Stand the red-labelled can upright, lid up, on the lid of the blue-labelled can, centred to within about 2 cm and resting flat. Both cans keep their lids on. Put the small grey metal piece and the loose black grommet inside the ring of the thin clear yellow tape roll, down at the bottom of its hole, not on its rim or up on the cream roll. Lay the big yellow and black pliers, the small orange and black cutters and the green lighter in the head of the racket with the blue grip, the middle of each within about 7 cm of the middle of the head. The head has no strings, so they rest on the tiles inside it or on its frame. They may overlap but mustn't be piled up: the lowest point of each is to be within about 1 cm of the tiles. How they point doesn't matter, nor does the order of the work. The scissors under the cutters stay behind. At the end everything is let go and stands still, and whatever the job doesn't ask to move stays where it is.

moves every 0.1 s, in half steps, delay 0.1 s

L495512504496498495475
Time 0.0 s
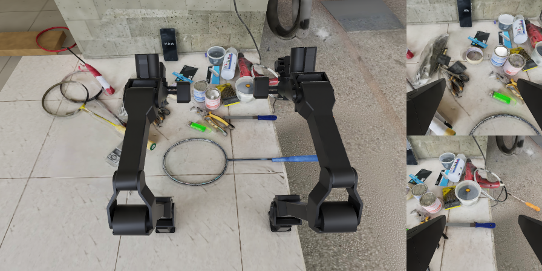C558 R553638382497564577600501504086 L461640378500565576600500500086

L488526508489496492475
L477554516478488482488
L467576523467484474509
L460594528461478470500
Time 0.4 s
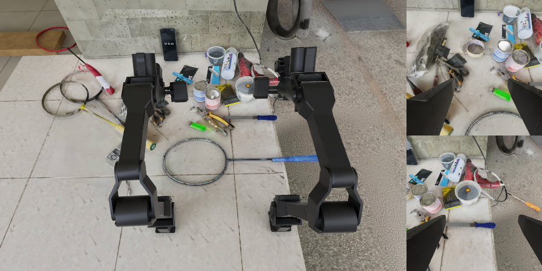C558 R553638382497564577600501504086 L457648380501573568600492506062

L457600530458476469500
L457602530455474471500
L454602529455472471500
L455600531454470473500
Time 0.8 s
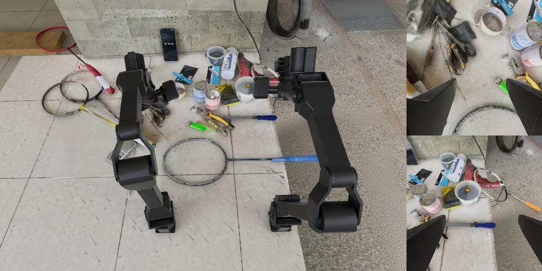C558 R553638382497564577600501504086 L449668386508589544593477528059

L455602531453468476500
L462598527458472482500
L472594525467478487500
L486570518481486493500
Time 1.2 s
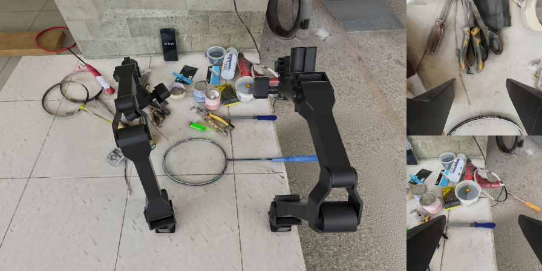C558 R553638382497564577600501504086 L441688391515597518581477554059

L496550511492494497500
L500524504
L501508502
hold
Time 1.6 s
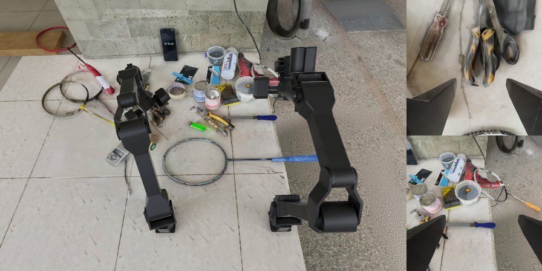C558 R553638382497564577600501504086 L440697393517598512578479558059

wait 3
L503506501506504504500
L506512499513506509500
L509526500511508510500
L508530503511506508500
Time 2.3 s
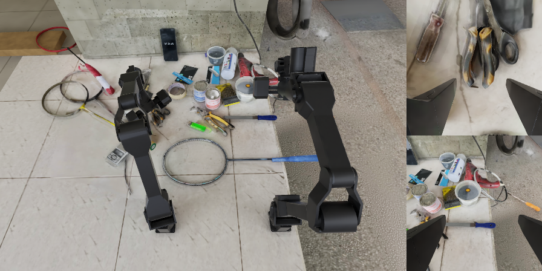C558 R553638382497564577600501504086 L441699393514598517581479555059

L507532505504502505500
L505530506
L502518504500500500466
L501508502500500500466
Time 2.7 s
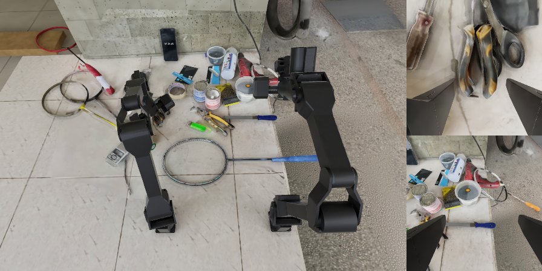C558 R553638382497564577600501504086 L442704394512597520582479553054

L500502500500500500479
L500500500500500500482
L499500498500500500482
L501500497500500500482
L502488499
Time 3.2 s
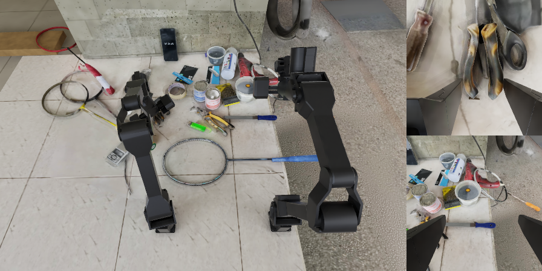C558 R553638382497564577600501504086 L442705394511597520582479553044

L500476500
L505454493
L511438486
L515448484
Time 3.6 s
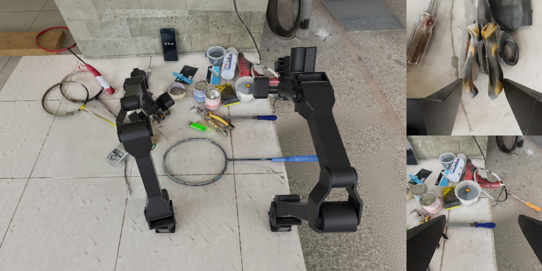C558 R553638382497564577600501504086 L443699393512597520582480553044

L510462489
L505482493
L502494499
hold
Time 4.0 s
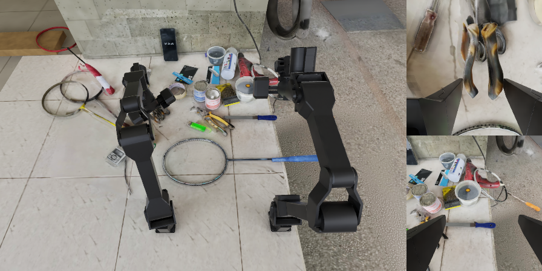C558 R553638382497564577600501504086 L445693391512597520582479553044

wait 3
L505500487
L512500474
L531504445499502498490
L545504423
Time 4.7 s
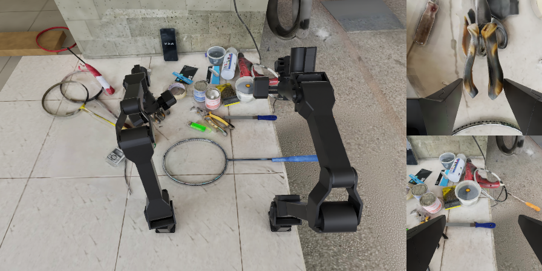C558 R553638382497564577600501503086 L446693387511597520582480553044

L557508402
L561508393500502500490
L563508387
L562506388499502498490
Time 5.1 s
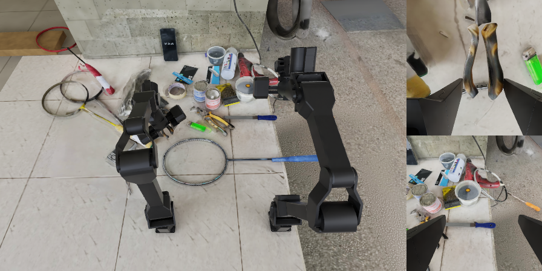C558 R553638382497564577600501503086 L458693367512597520583479552044

L563504387
L563504387
L561512393
L556518400498502501490
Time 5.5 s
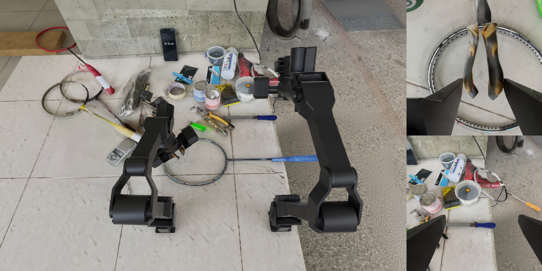C558 R553638382497564577600501503086 L470694344513597519583479551044

L536538436
L518556469
L506550490
L503538496
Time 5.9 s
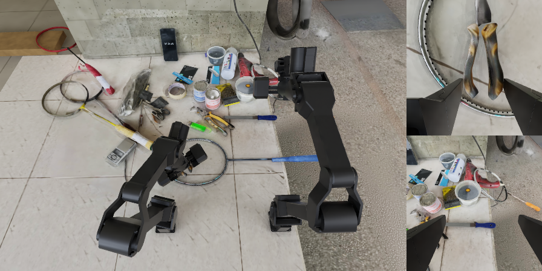C558 R553638382497564577600501503086 L476702333512598518584480550044

L500518500500498500514
L500506500500500500507
L500502500500500500506
L500502500500500500494
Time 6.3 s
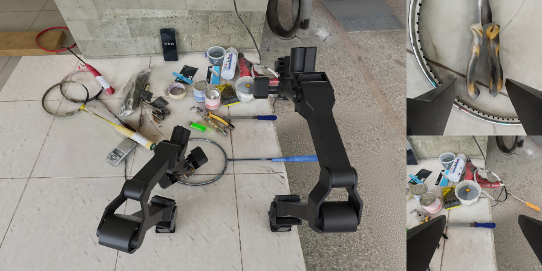C558 R553638382497564577600501503086 L477705333512597519584480551050

L500500500500500500508
hold
hold
hold
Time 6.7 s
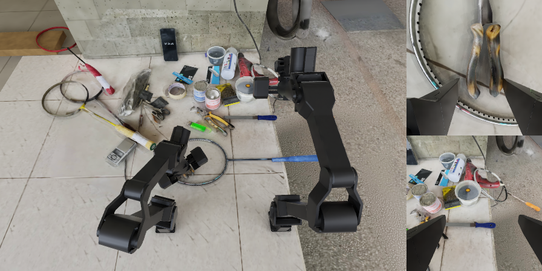C558 R553638382497564577600501503086 L476705333512597519584480551051

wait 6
L500486500
L499470498
L500448500
L500436500
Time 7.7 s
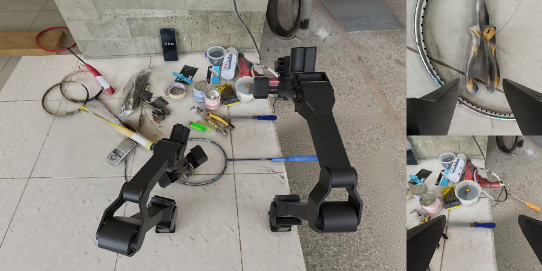C558 R553638382497564577600501503086 L476701333512597519584480551051

L511450523497496499520
L523470547496494500520
L536486580492488502510
L547492602490486503500
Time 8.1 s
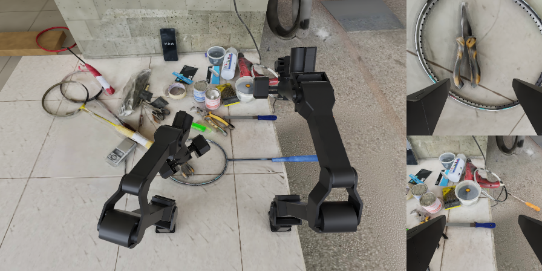C558 R553638382497564577600501503086 L480693339511598516582481554072

L553496614488484503500
L555496613488484503500
L552494613489482505500
L553494614491482504500
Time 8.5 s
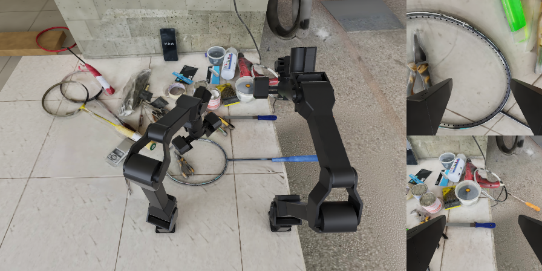C558 R553638382497564577600501503086 L490692361507599510576489564069

L552494613489482505500
L555494613489484505500
L549504601491486504500
L541514589493486503500
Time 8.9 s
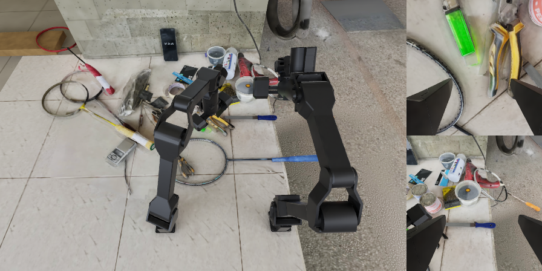C558 R553638382497564577600501503086 L501692384502600503569497573069

L524528555495492503500
L511532523
L504522505
L501508502
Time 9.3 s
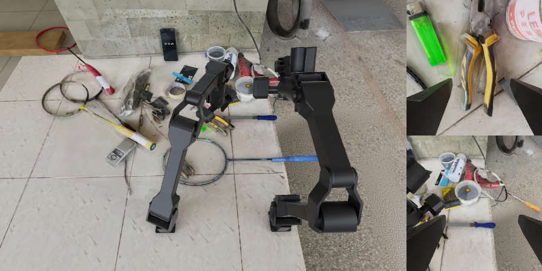C558 R553638382497564577600501503086 L505697393500600499565500576069

hold
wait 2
L498508501
L496518502500504500500
L498526501
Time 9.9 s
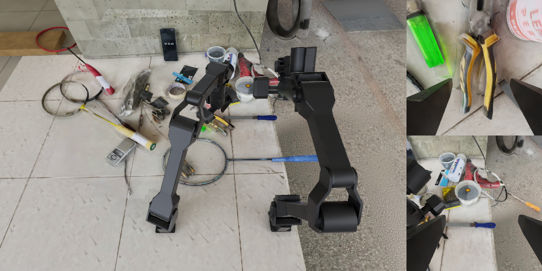C558 R553638382497564577600501503086 L505699393500600499565500576069

L500530500
L500532500
L500528500
L500516500498500501467
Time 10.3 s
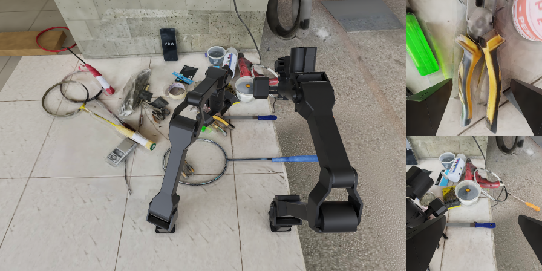C558 R553638382497564577600501503086 L505704393500600500567500575069

L500506500499500503467
L500500500500500500479
L502498499502500499485
L500500500500500500485
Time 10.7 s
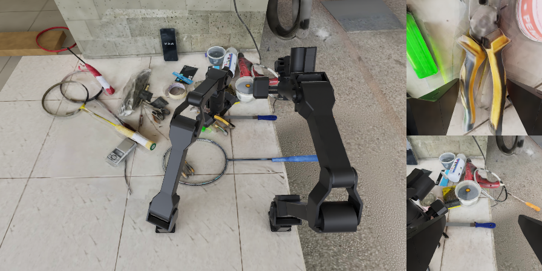C558 R553638382497564577600501503086 L505706393500600499567501575052

L500502500500500500485
L500488500
L499476498
L496454491
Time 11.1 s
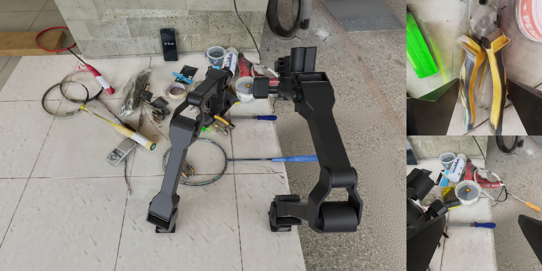C558 R553638382497564577600501503086 L505705393500600499567501575052

L494438483
L493448481
L492462484
L496482491
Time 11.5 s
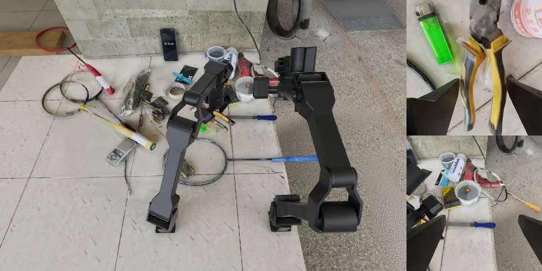C558 R553638382497564577600501503086 L504695390500600499567501575052

L498494496
hold
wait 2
L497500484500498500490
L491500467500496500490
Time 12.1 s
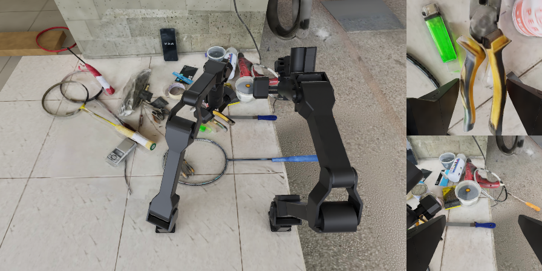C558 R553638382497564577600501503086 L503694389500600499566501575052

L480504430500492500490
L471506403500488500490
L463508382500486500490
L461508372500486500490
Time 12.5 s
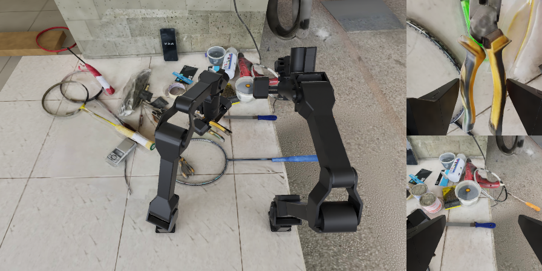C558 R553638382497564577600501503086 L498694374499600499562501579052

L462510372499486498490
L463516373497484499490
L476538414500490500490
L485560450500494500490
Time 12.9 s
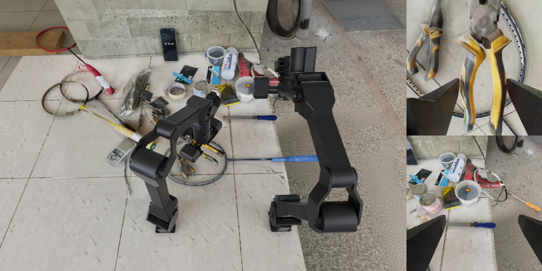C558 R553638382497564577600501503086 L491696350499600498553502585052

L494554483
L498540496
L501518502502500499514
L500506500500500500510
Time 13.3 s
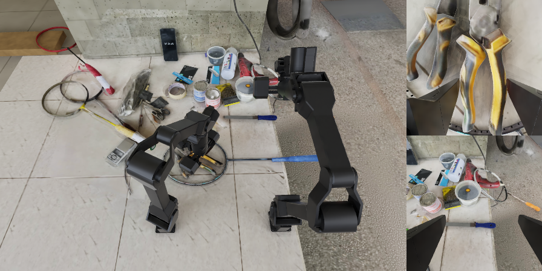C558 R553638382497564577600501503086 L489705346499600499552501585053

L500502500500500500508
L500500500500500500494
L500500500500500500505
hold
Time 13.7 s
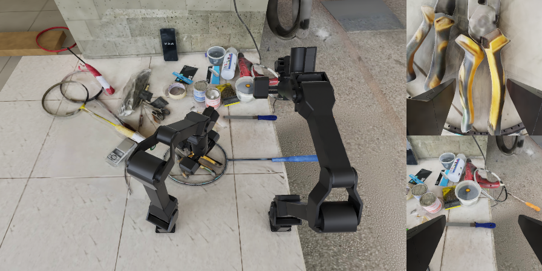C558 R553638382497564577600501503086 L489706346500600499552501585061

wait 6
L500486500
L500470500
L500450500
L499438498
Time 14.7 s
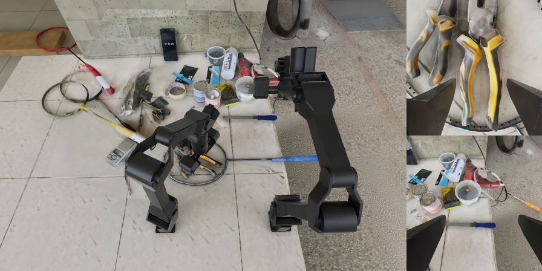C558 R553638382497564577600501503086 L490702346500600499552501585061

L497450526500498500481
L494468552500496500481
L488486590500494500492
L483492612500494500510
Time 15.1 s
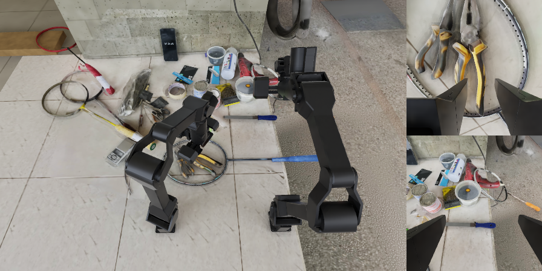C558 R553638382497564577600501503086 L489693353500600499550501587038

L480496625502494499500
L481496627502494499500
L483508612500494500500
L484518601
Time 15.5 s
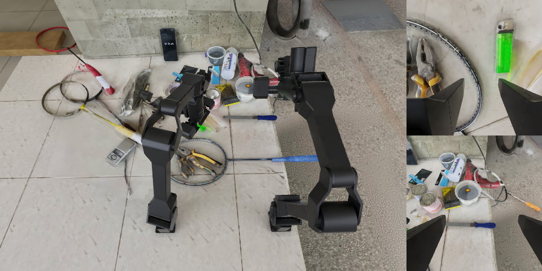C558 R553638382497564577600501503086 L485693377500600500546500589040

L491528560500496500500
L498532528
L501520506
L500508500
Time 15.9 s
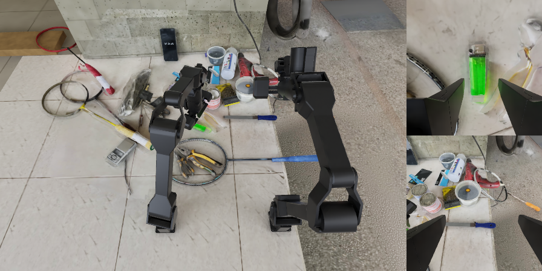C558 R553638382497564577600501503086 L484699388500600499544501590040

hold
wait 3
L500508500500496500500
L501516497501494502500
L501524497
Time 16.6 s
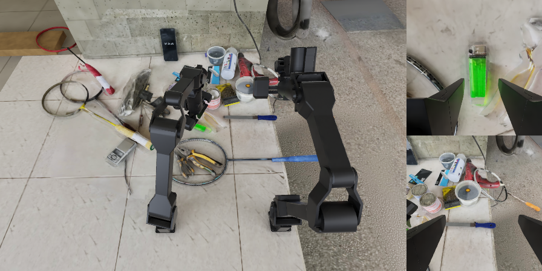C558 R553638382497564577600501503086 L484700388500600499543501590040

L500528500500498500500
L501526502
L500526500
L500516500498500501468
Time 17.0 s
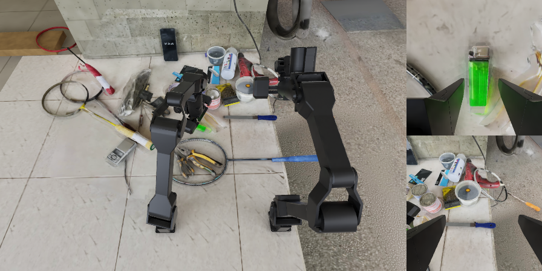C558 R553638382497564577600501503086 L484705387499600500541501591040

L500506500498500501468
L500500500500500500481
L502500499500500500490
L500500500500500500490
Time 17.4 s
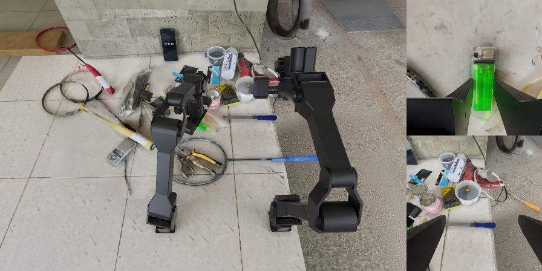C558 R553638382497564577600501503086 L484707387499600499541501591019

L500500500500500500490
L502486499
L500474500
L498454492
L499440480
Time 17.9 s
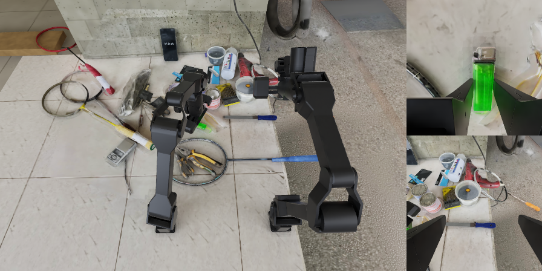C558 R553638382497564577600501503086 L484703387499600499542501591019

L501450479
L500466482
L500486491
L500496496
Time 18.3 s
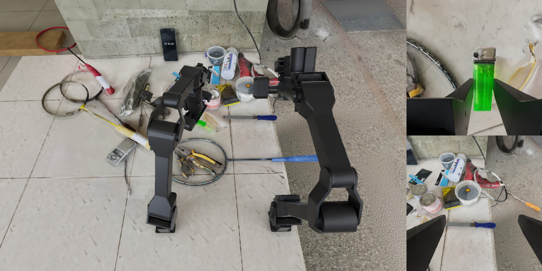C558 R553638382497564577600501503086 L484694384499600499542501591019

hold
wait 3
L503500488
L505502473500504500490
L511506444500508500490
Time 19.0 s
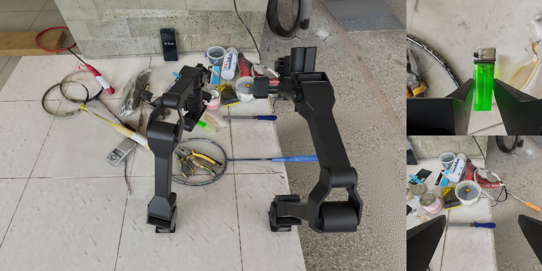C558 R553638382497564577600501503086 L484694382499600499542501591019

L516506423500510500490
L518518409498512501490
L519526406500514500490
L514544438500510500490
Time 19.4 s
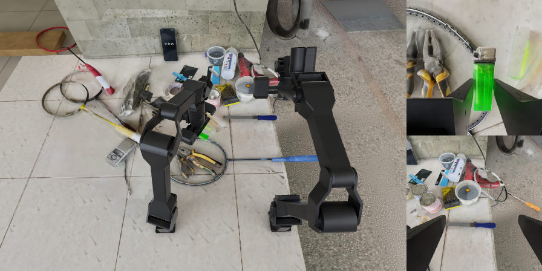C558 R553638382497564577600501503086 L487696367499600499549502587019

L506556471
L501550493
L501536497
L501516502500500500514
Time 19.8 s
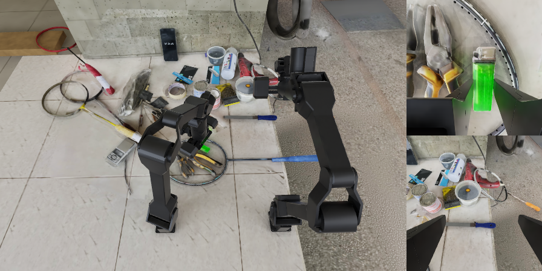C558 R553638382497564577600501503086 L488705360499600499551501586019

L500506500500500500512
L500500500500500500509
hold
hold
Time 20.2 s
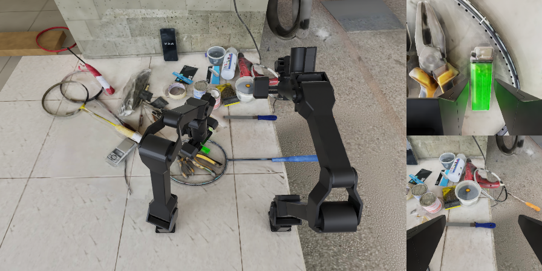C558 R553638382497564577600501503086 L488706361499600499551501586029

hold
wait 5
L500484500
L500468500
L500448500
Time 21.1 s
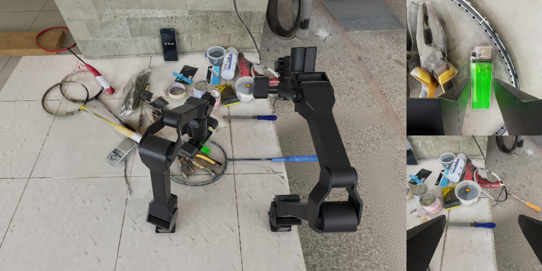C558 R553638382497564577600501503086 L489705361499600499551501586029

L499436498
L486450509500520500490
L472470516501540502490
L453486527501566502500
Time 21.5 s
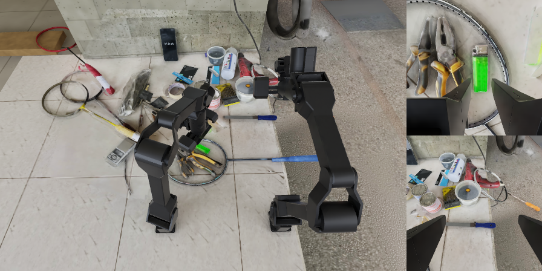C558 R553638382497564577600501503086 L487695362499600499558501582018

L444494531501580502507
L440494536501586502500
L440494538501588502500
L440494538500588504500
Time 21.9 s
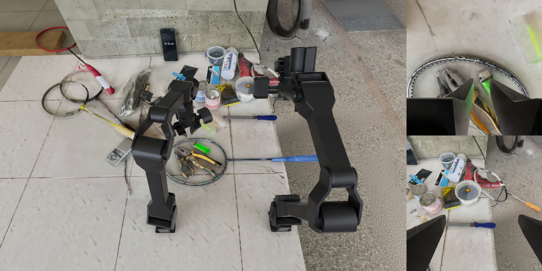C558 R553638382497564577600501503086 L476693368499600500592501539019

L440494536500588504500
L440496536499588503500
L440494536499588503500
L440494536501588502500
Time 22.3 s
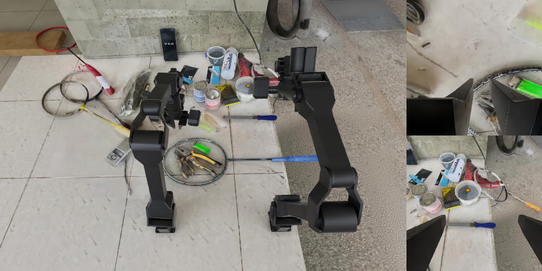C558 R553638382497564577600501503086 L464692376499600500598501479019

L439494534501588502500
L439494534499588503500
L440494536500588504500
L449510531499578503500
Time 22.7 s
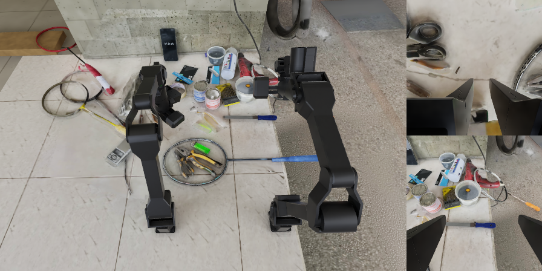C558 R553638382497564577600501503086 L452691383500600500568500427019

L454524529499568503500
L473534517500538500500
L488536508500516500500
L498522501
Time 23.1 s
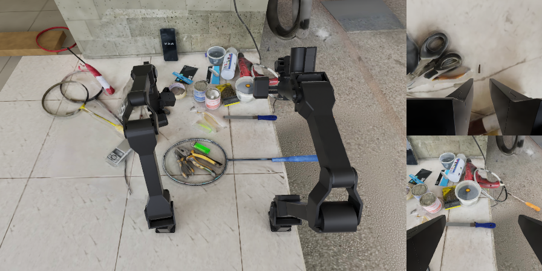C558 R553638382497564577600501503086 L444696388501600500535500406019

L500508500
hold
hold
L500516500501508502500
L499532498501514502500
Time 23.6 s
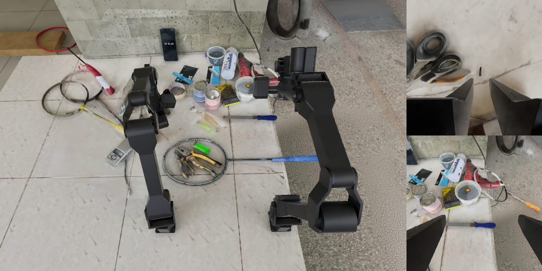C558 R553638382497564577600501503086 L444699388501600500535500406019

L500540500500512500500
L500542500498508501500
L500530500
L500520500
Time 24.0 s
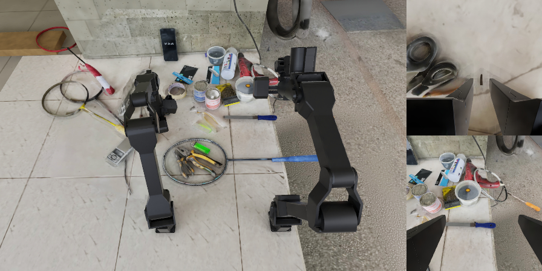C558 R553638382497564577600501503086 L445705388501600500528500404019

L500508500500500500481
L502504499500500500481
L500500500500500500494
hold
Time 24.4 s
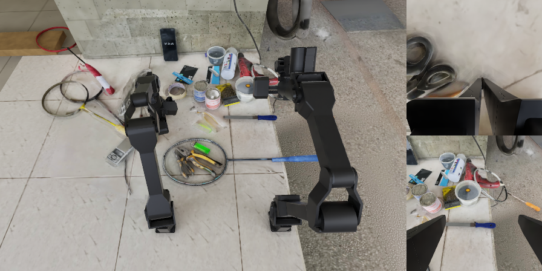C558 R553638382497564577600501503086 L444708388500600500528500404001

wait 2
L500488500
L502474499
L501450497
L499430498
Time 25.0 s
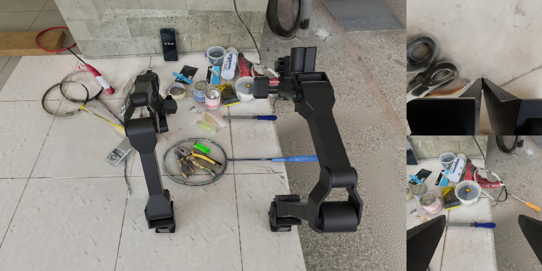C558 R553638382497564577600501503086 L444704388500600500528500404001

L499440498
L500458500
L500482500
L500494500
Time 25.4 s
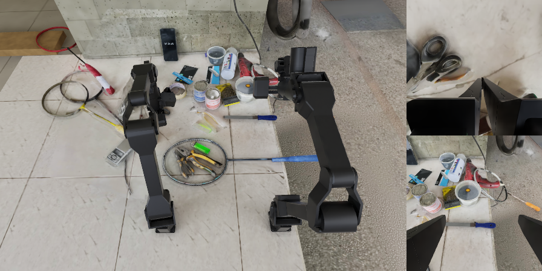C558 R553638382497564577600501503086 L445694388500600500528500404001

hold
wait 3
L503498512504492498499
L508496525508482498499
L513492554517462494499
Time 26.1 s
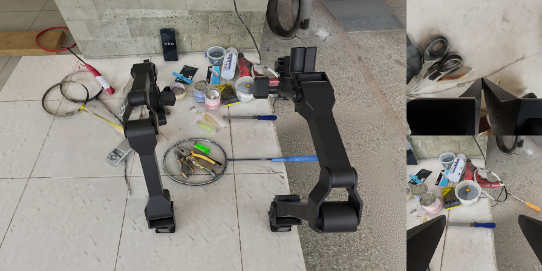C558 R553638382497564577600501503086 L445694389500600501530501405001

L519490575522448491499
L525486594527438487499
L526484601530434483499
L527482602529434477499
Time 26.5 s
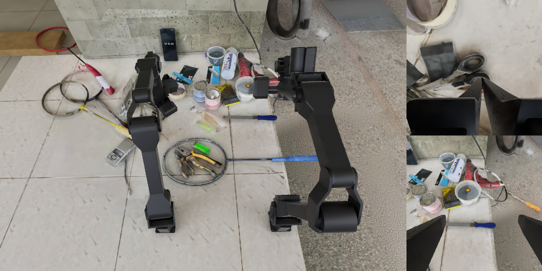C558 R553638382497564577600501503086 L449692404502599517563512423001

L525484603528434475499
L524486601528434471499
L526486601527436469499
L523508589522452472499
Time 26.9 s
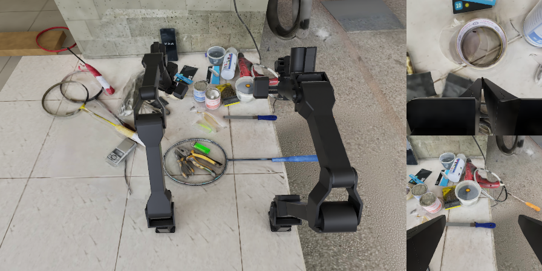C558 R553638382497564577600501503086 L454690425505593537592510463001

L516534574516464479499
L508552549508484489499
L505556529
L503542516
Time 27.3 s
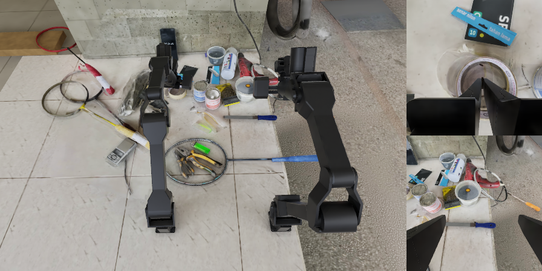C558 R553638382497564577600501503086 L457698437507588546599500485001

L502536513
L503518507500500500514
L501506502500500500514
L500498500500500500513
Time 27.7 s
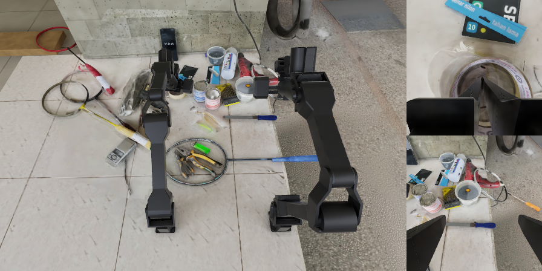C558 R553638382497564577600501503086 L457704439507588546599501484010

hold
hold
hold
hold
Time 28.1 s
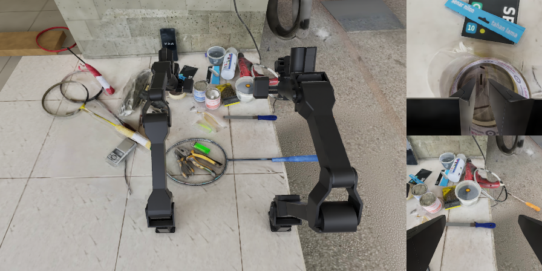C558 R553638382497564577600501503086 L457704439507588546599501484014

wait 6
L498486496
L498472492
L498446483
L497428475
L511442463494512505513
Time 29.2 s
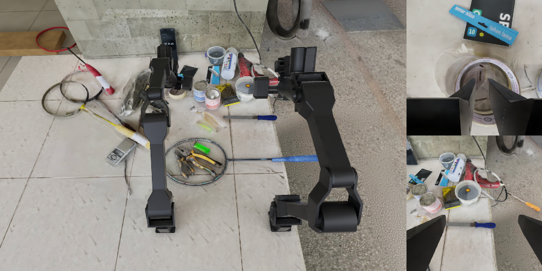C558 R553638382497564577600501503086 L457696437507588546599501484014

L525464455490524511513
L544492443482542518506
L555506436478552519500
L563510432476560518500
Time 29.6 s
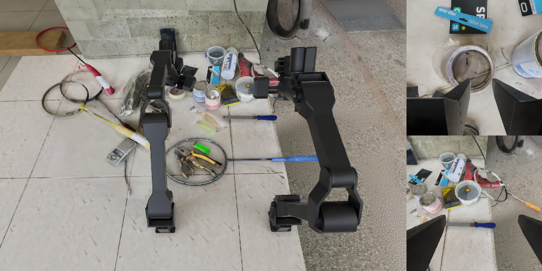C558 R553638382497564577600501503086 L463689428508592537593506464026

L565512431477560516500
L555524444479554512500
L547540455480544510500
L528544475485526505500
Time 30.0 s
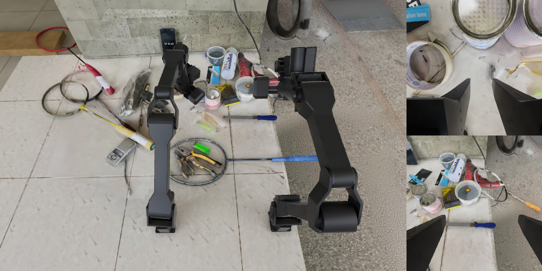C558 R553638382497564577600501503086 L475692415510598519571506430025

L514540491490512503500
L503520501
L501506502
hold
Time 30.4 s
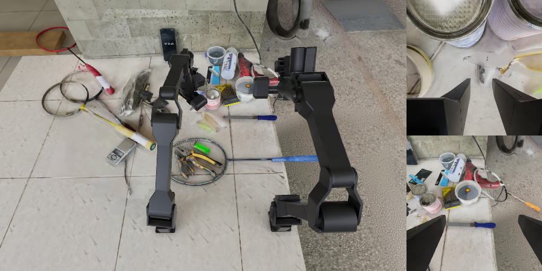C558 R553638382497564577600501503086 L477698413510599513565503424025

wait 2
L501516497497500499500
L503532496493500499500
L504540498493500499500
L503540501
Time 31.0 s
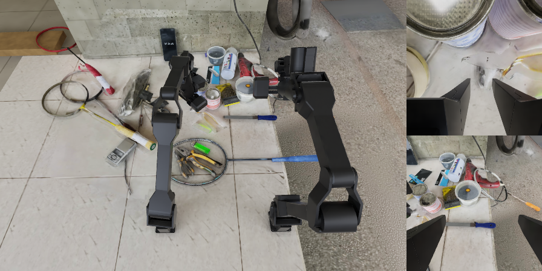C558 R553638382497564577600501503086 L477702413511599510565501424025

L504528503
L503518501
L501508502500500500475
L500502500500500500474
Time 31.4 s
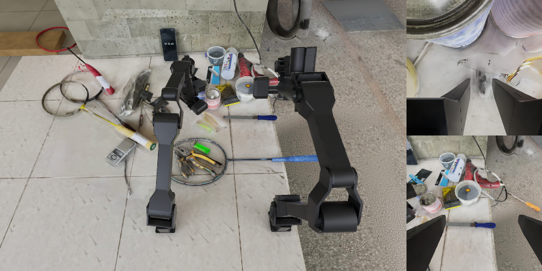C558 R553638382497564577600501503086 L478707413511599509565500424019

L502500499500500500487
L500502500500500500493
L502502499498500501493
L502502499498500501493
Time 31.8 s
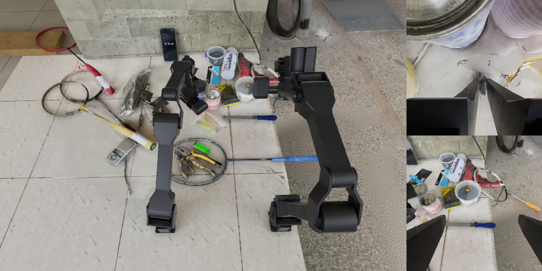C558 R553638382497564577600501503086 L478707413511599509565500424007

L499488498
L496474497
L496450495504500498493
L493432495506500499493
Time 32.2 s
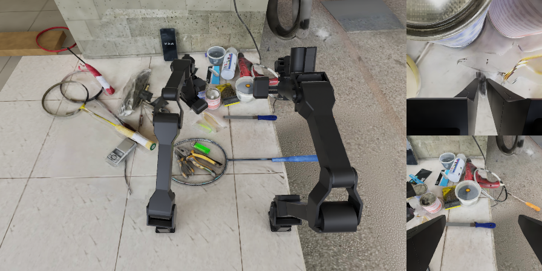C558 R553638382497564577600501503086 L478704413510599509565500424007

L495440494
L496456497504500500493
L499482498
L500494500
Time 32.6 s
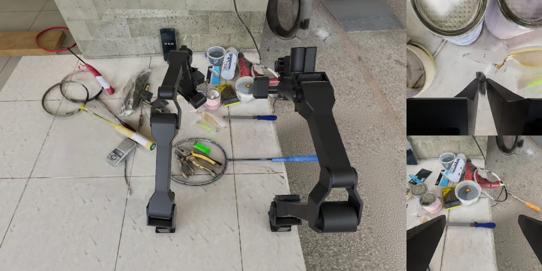C558 R553638382497564577600501503086 L477694412511599512565502424007

hold
hold
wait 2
L495498507504492498493
L487496515506486499493
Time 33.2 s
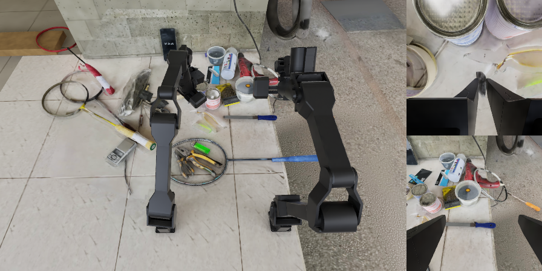C558 R553638382497564577600501503086 L477693412511599513566503425007

L473490531512470497493
L464486544516456492493
L452482557523444487493
L445480562525440483493
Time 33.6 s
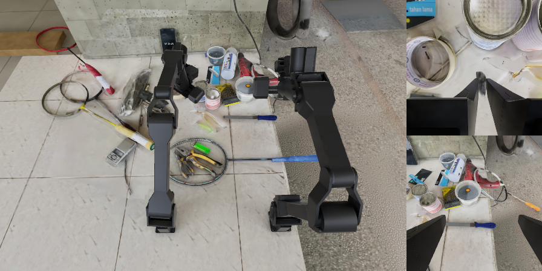C558 R553638382497564577600501503086 L471692419510597524582506442007

L446486564526442481493
L450492562525446479493
L467518551517464485493
L484546541509480491493
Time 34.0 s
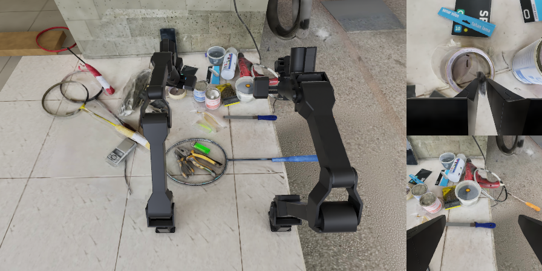C558 R553638382497564577600501503086 L461690432507590544598502479007

L498556528503492496493
L502550517
L501536511
L500530509
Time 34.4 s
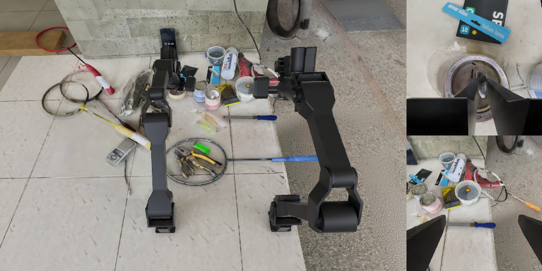C558 R553638382497564577600501503086 L460700437507588547599500485007

L501518506500500500516
L501506502500500500516
L500500500500500500515
hold
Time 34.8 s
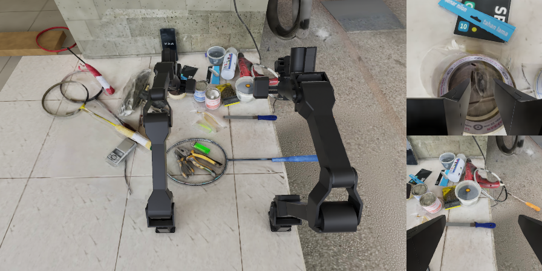C558 R553638382497564577600501503086 L460703437507588546599500485026

hold
hold
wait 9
R490508507500498500500 L500486496
R480518514497496499500 L500472491
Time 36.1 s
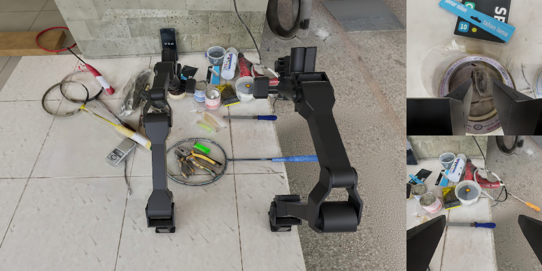C558 R553638382497564577600501504086 L460702437507588546599500485022

R458540532496492500500 L497444479
R439554545496488500500 L497422470
R422568555495484498500 L495416443504500500540
R416572561496482497500 L493420421508500498540
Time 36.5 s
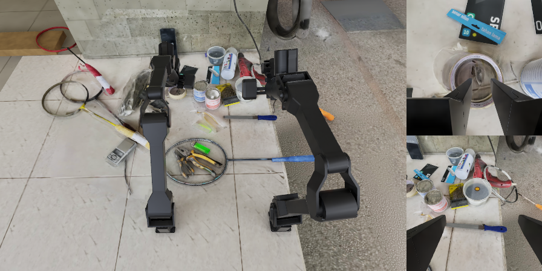C558 R545645387493566575600501509086 L460693434507588547599500485022

R415574563496482497500 L490430405510500497540
R415574563496482500500 L489432399513500498529
R415570563497482499500 L492434395515500499515
R414572561497482499500 L492432395514500498500
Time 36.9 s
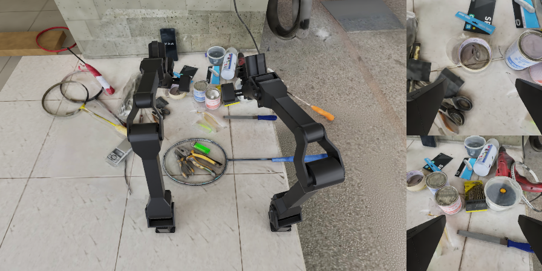C558 R526662401484569571597500522086 L458675414507584554599500486085

R412572562497482499500 L490432396513500498500
R413570564498482501500 L489432394513500498500
R423566562500484500500 L492438404513500498500
R435562558500486500500 L494444414512500497500
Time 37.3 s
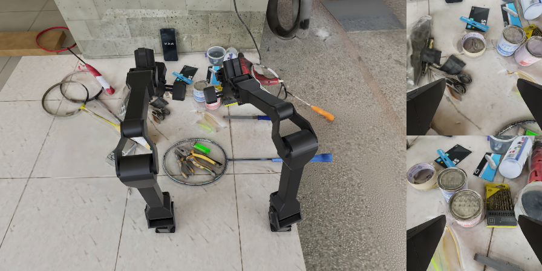C558 R509677413476570567594500534086 L455660394508578562599500486086

R461548543500492500500 L495462438508500498500
R477532531 L498472459
R492514515 L500488482
R498504505 L500496496
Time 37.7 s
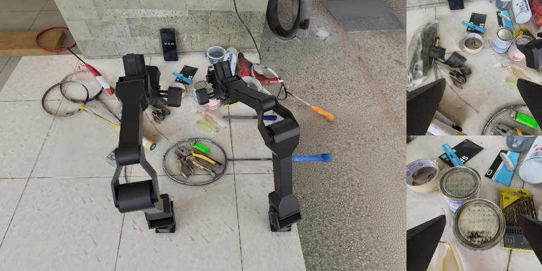C558 R502686421472570565592501539086 L454652383509575566599500486086

hold
hold
R497508499
R496514497
R498520496
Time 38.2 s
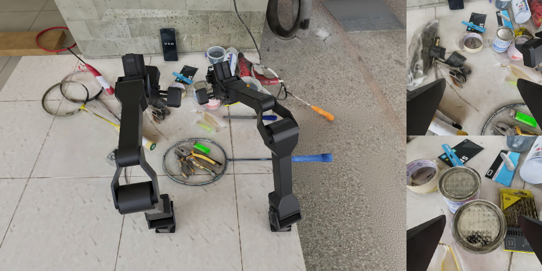C558 R501687421472570565592501539086 L454652383509575566599500486086

R499518498
R497516499
R498520501
R500520504
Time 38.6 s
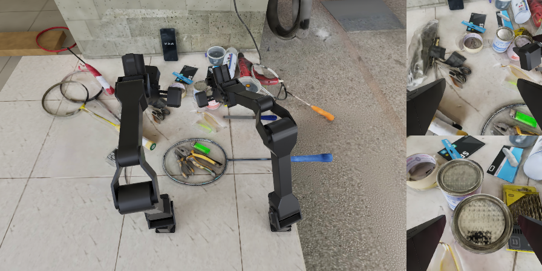C558 R501690421472570565592500539086 L454652383509575566599500486086

R499522503
R497522504
R498514501
R499514503
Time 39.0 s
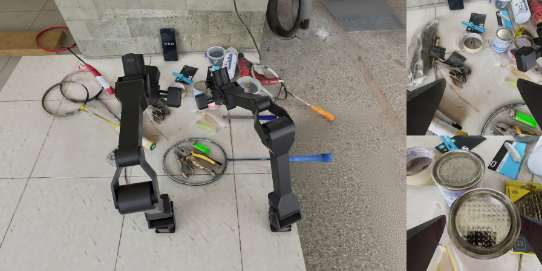C558 R501695421472570565592500539086 L454652383509575566599500486086

R499518503
R499522503
R499522503
R499512503
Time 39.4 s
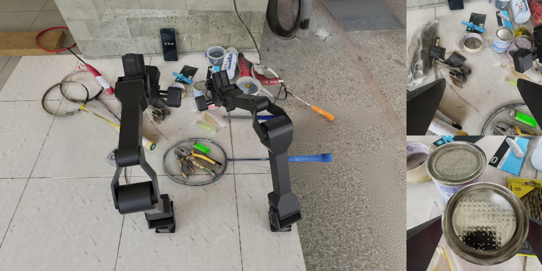C558 R500698422472570565592500539086 L454652383509575566599500486086

hold
hold
hold
hold
R500500500500500500466
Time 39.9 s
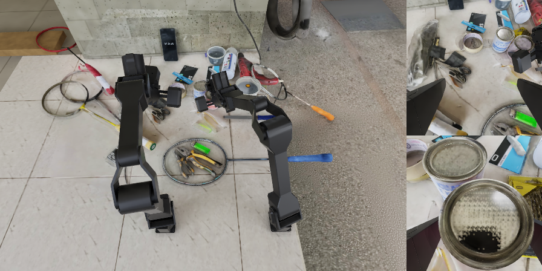C558 R500699422472570565592500539086 L454652383509575566599500486086

R502500499500498500466
R502500499500500500481
R500500500500500500488
R500500500500500500488
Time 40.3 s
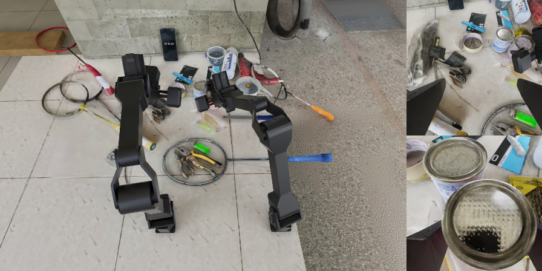C558 R500699422472570565592500539065 L454652383509575566599500486086

R500500500500500500488
R499488498
R501476497
R499446498
R500424500
R498412501
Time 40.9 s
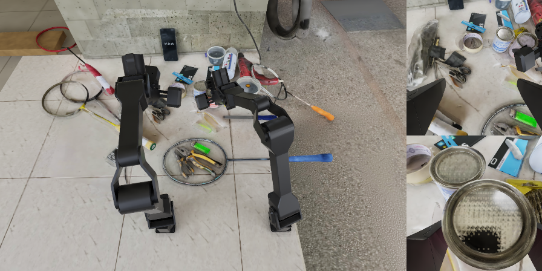C558 R501693421472571565592500539065 L454652383509575566599500486086

R499414498
R499436498
R500454500
R501478502
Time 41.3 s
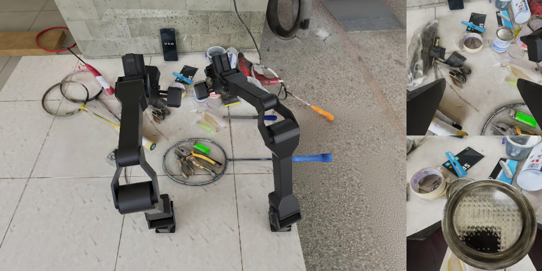C558 R501679421472571565592500539065 L454652383509575566599500486086

R500490500
R498494501
R501496502
R501494502
R501496502
R498496501
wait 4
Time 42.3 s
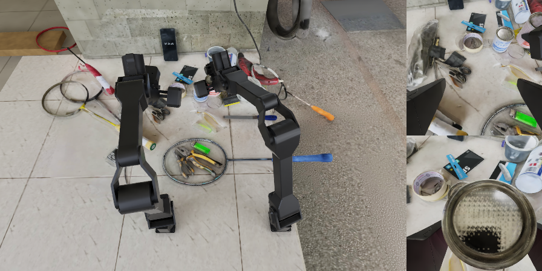C558 R500677422472571565592500539065 L454652383509575566599500486086

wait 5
R491500509
R480498518
R465498533
R456500543
R452496548
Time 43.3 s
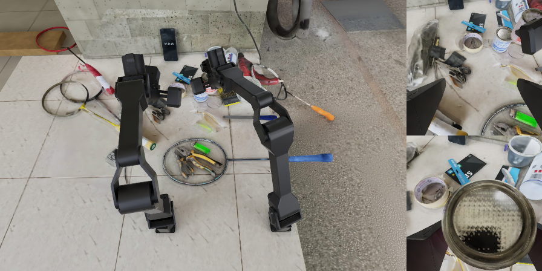C558 R495677426472570565592500539065 L454652383509575566599500486086

R453498545
R469510528
R485520514
R495526504
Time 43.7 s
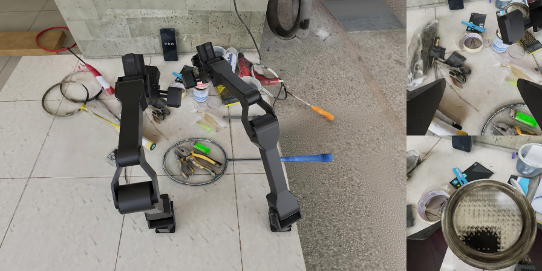C558 R488678433472570565592500539065 L454652383509575566599500486086

R499520503
R500510500500500500522
R500506500500500500522
R500502500500500500517
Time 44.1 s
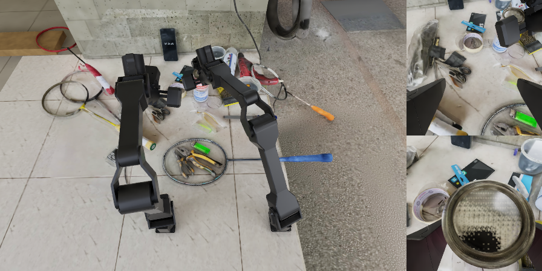C558 R487681434472570565592500539079 L454652383509575566599500486086

R501506497
R501506497
R502506499
hold
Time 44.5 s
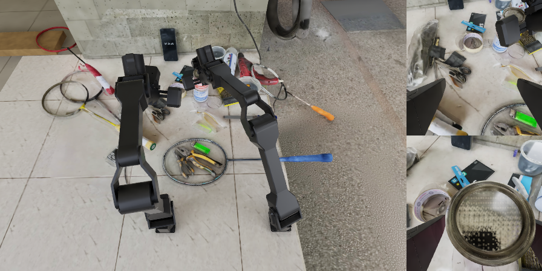C558 R487681434472570565592500539086 L454652383509575566599500486086

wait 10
R504486489
R507472481
R516446464
R522428449
R524414444
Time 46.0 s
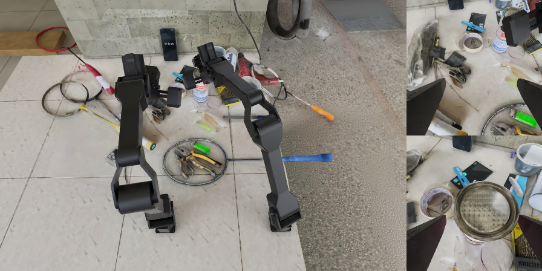C558 R490673429472570565592500539086 L454652383509575566599500486086

R525412446
R518432460
R512454474
R506480488
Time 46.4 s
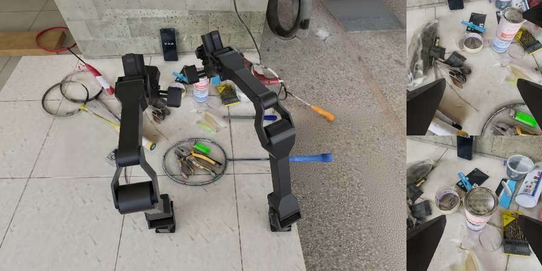C558 R493657420472570566592500539086 L454652383509575566599500486086

R503494496
hold
hold
hold
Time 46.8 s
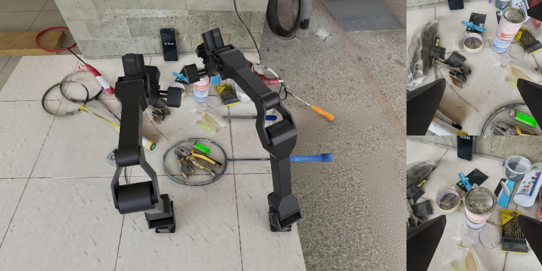C558 R494656419472570565592500539086 L454652383509575566599500486086

hold
hold
hold
hold
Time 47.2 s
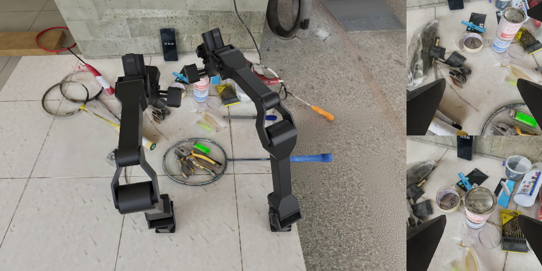C558 R494656419472570565592500539086 L454652383509575566599500486086

hold
hold
hold
hold
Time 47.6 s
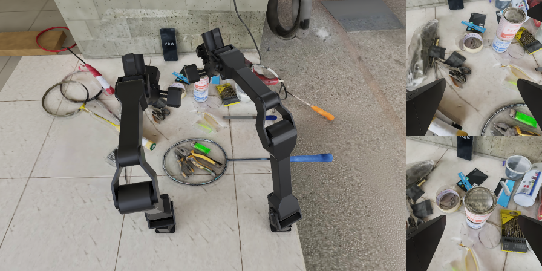C558 R494656419472570565592500539086 L454652383509575566599500486086

hold
hold
hold
hold
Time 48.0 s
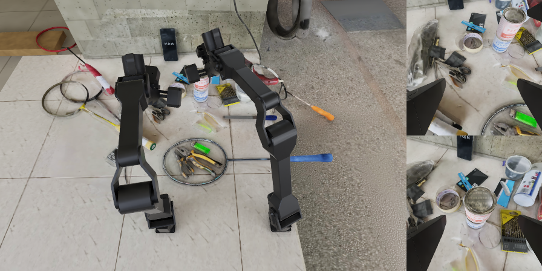C558 R494656419472570565592500539086 L454652383509575566599500486086

done
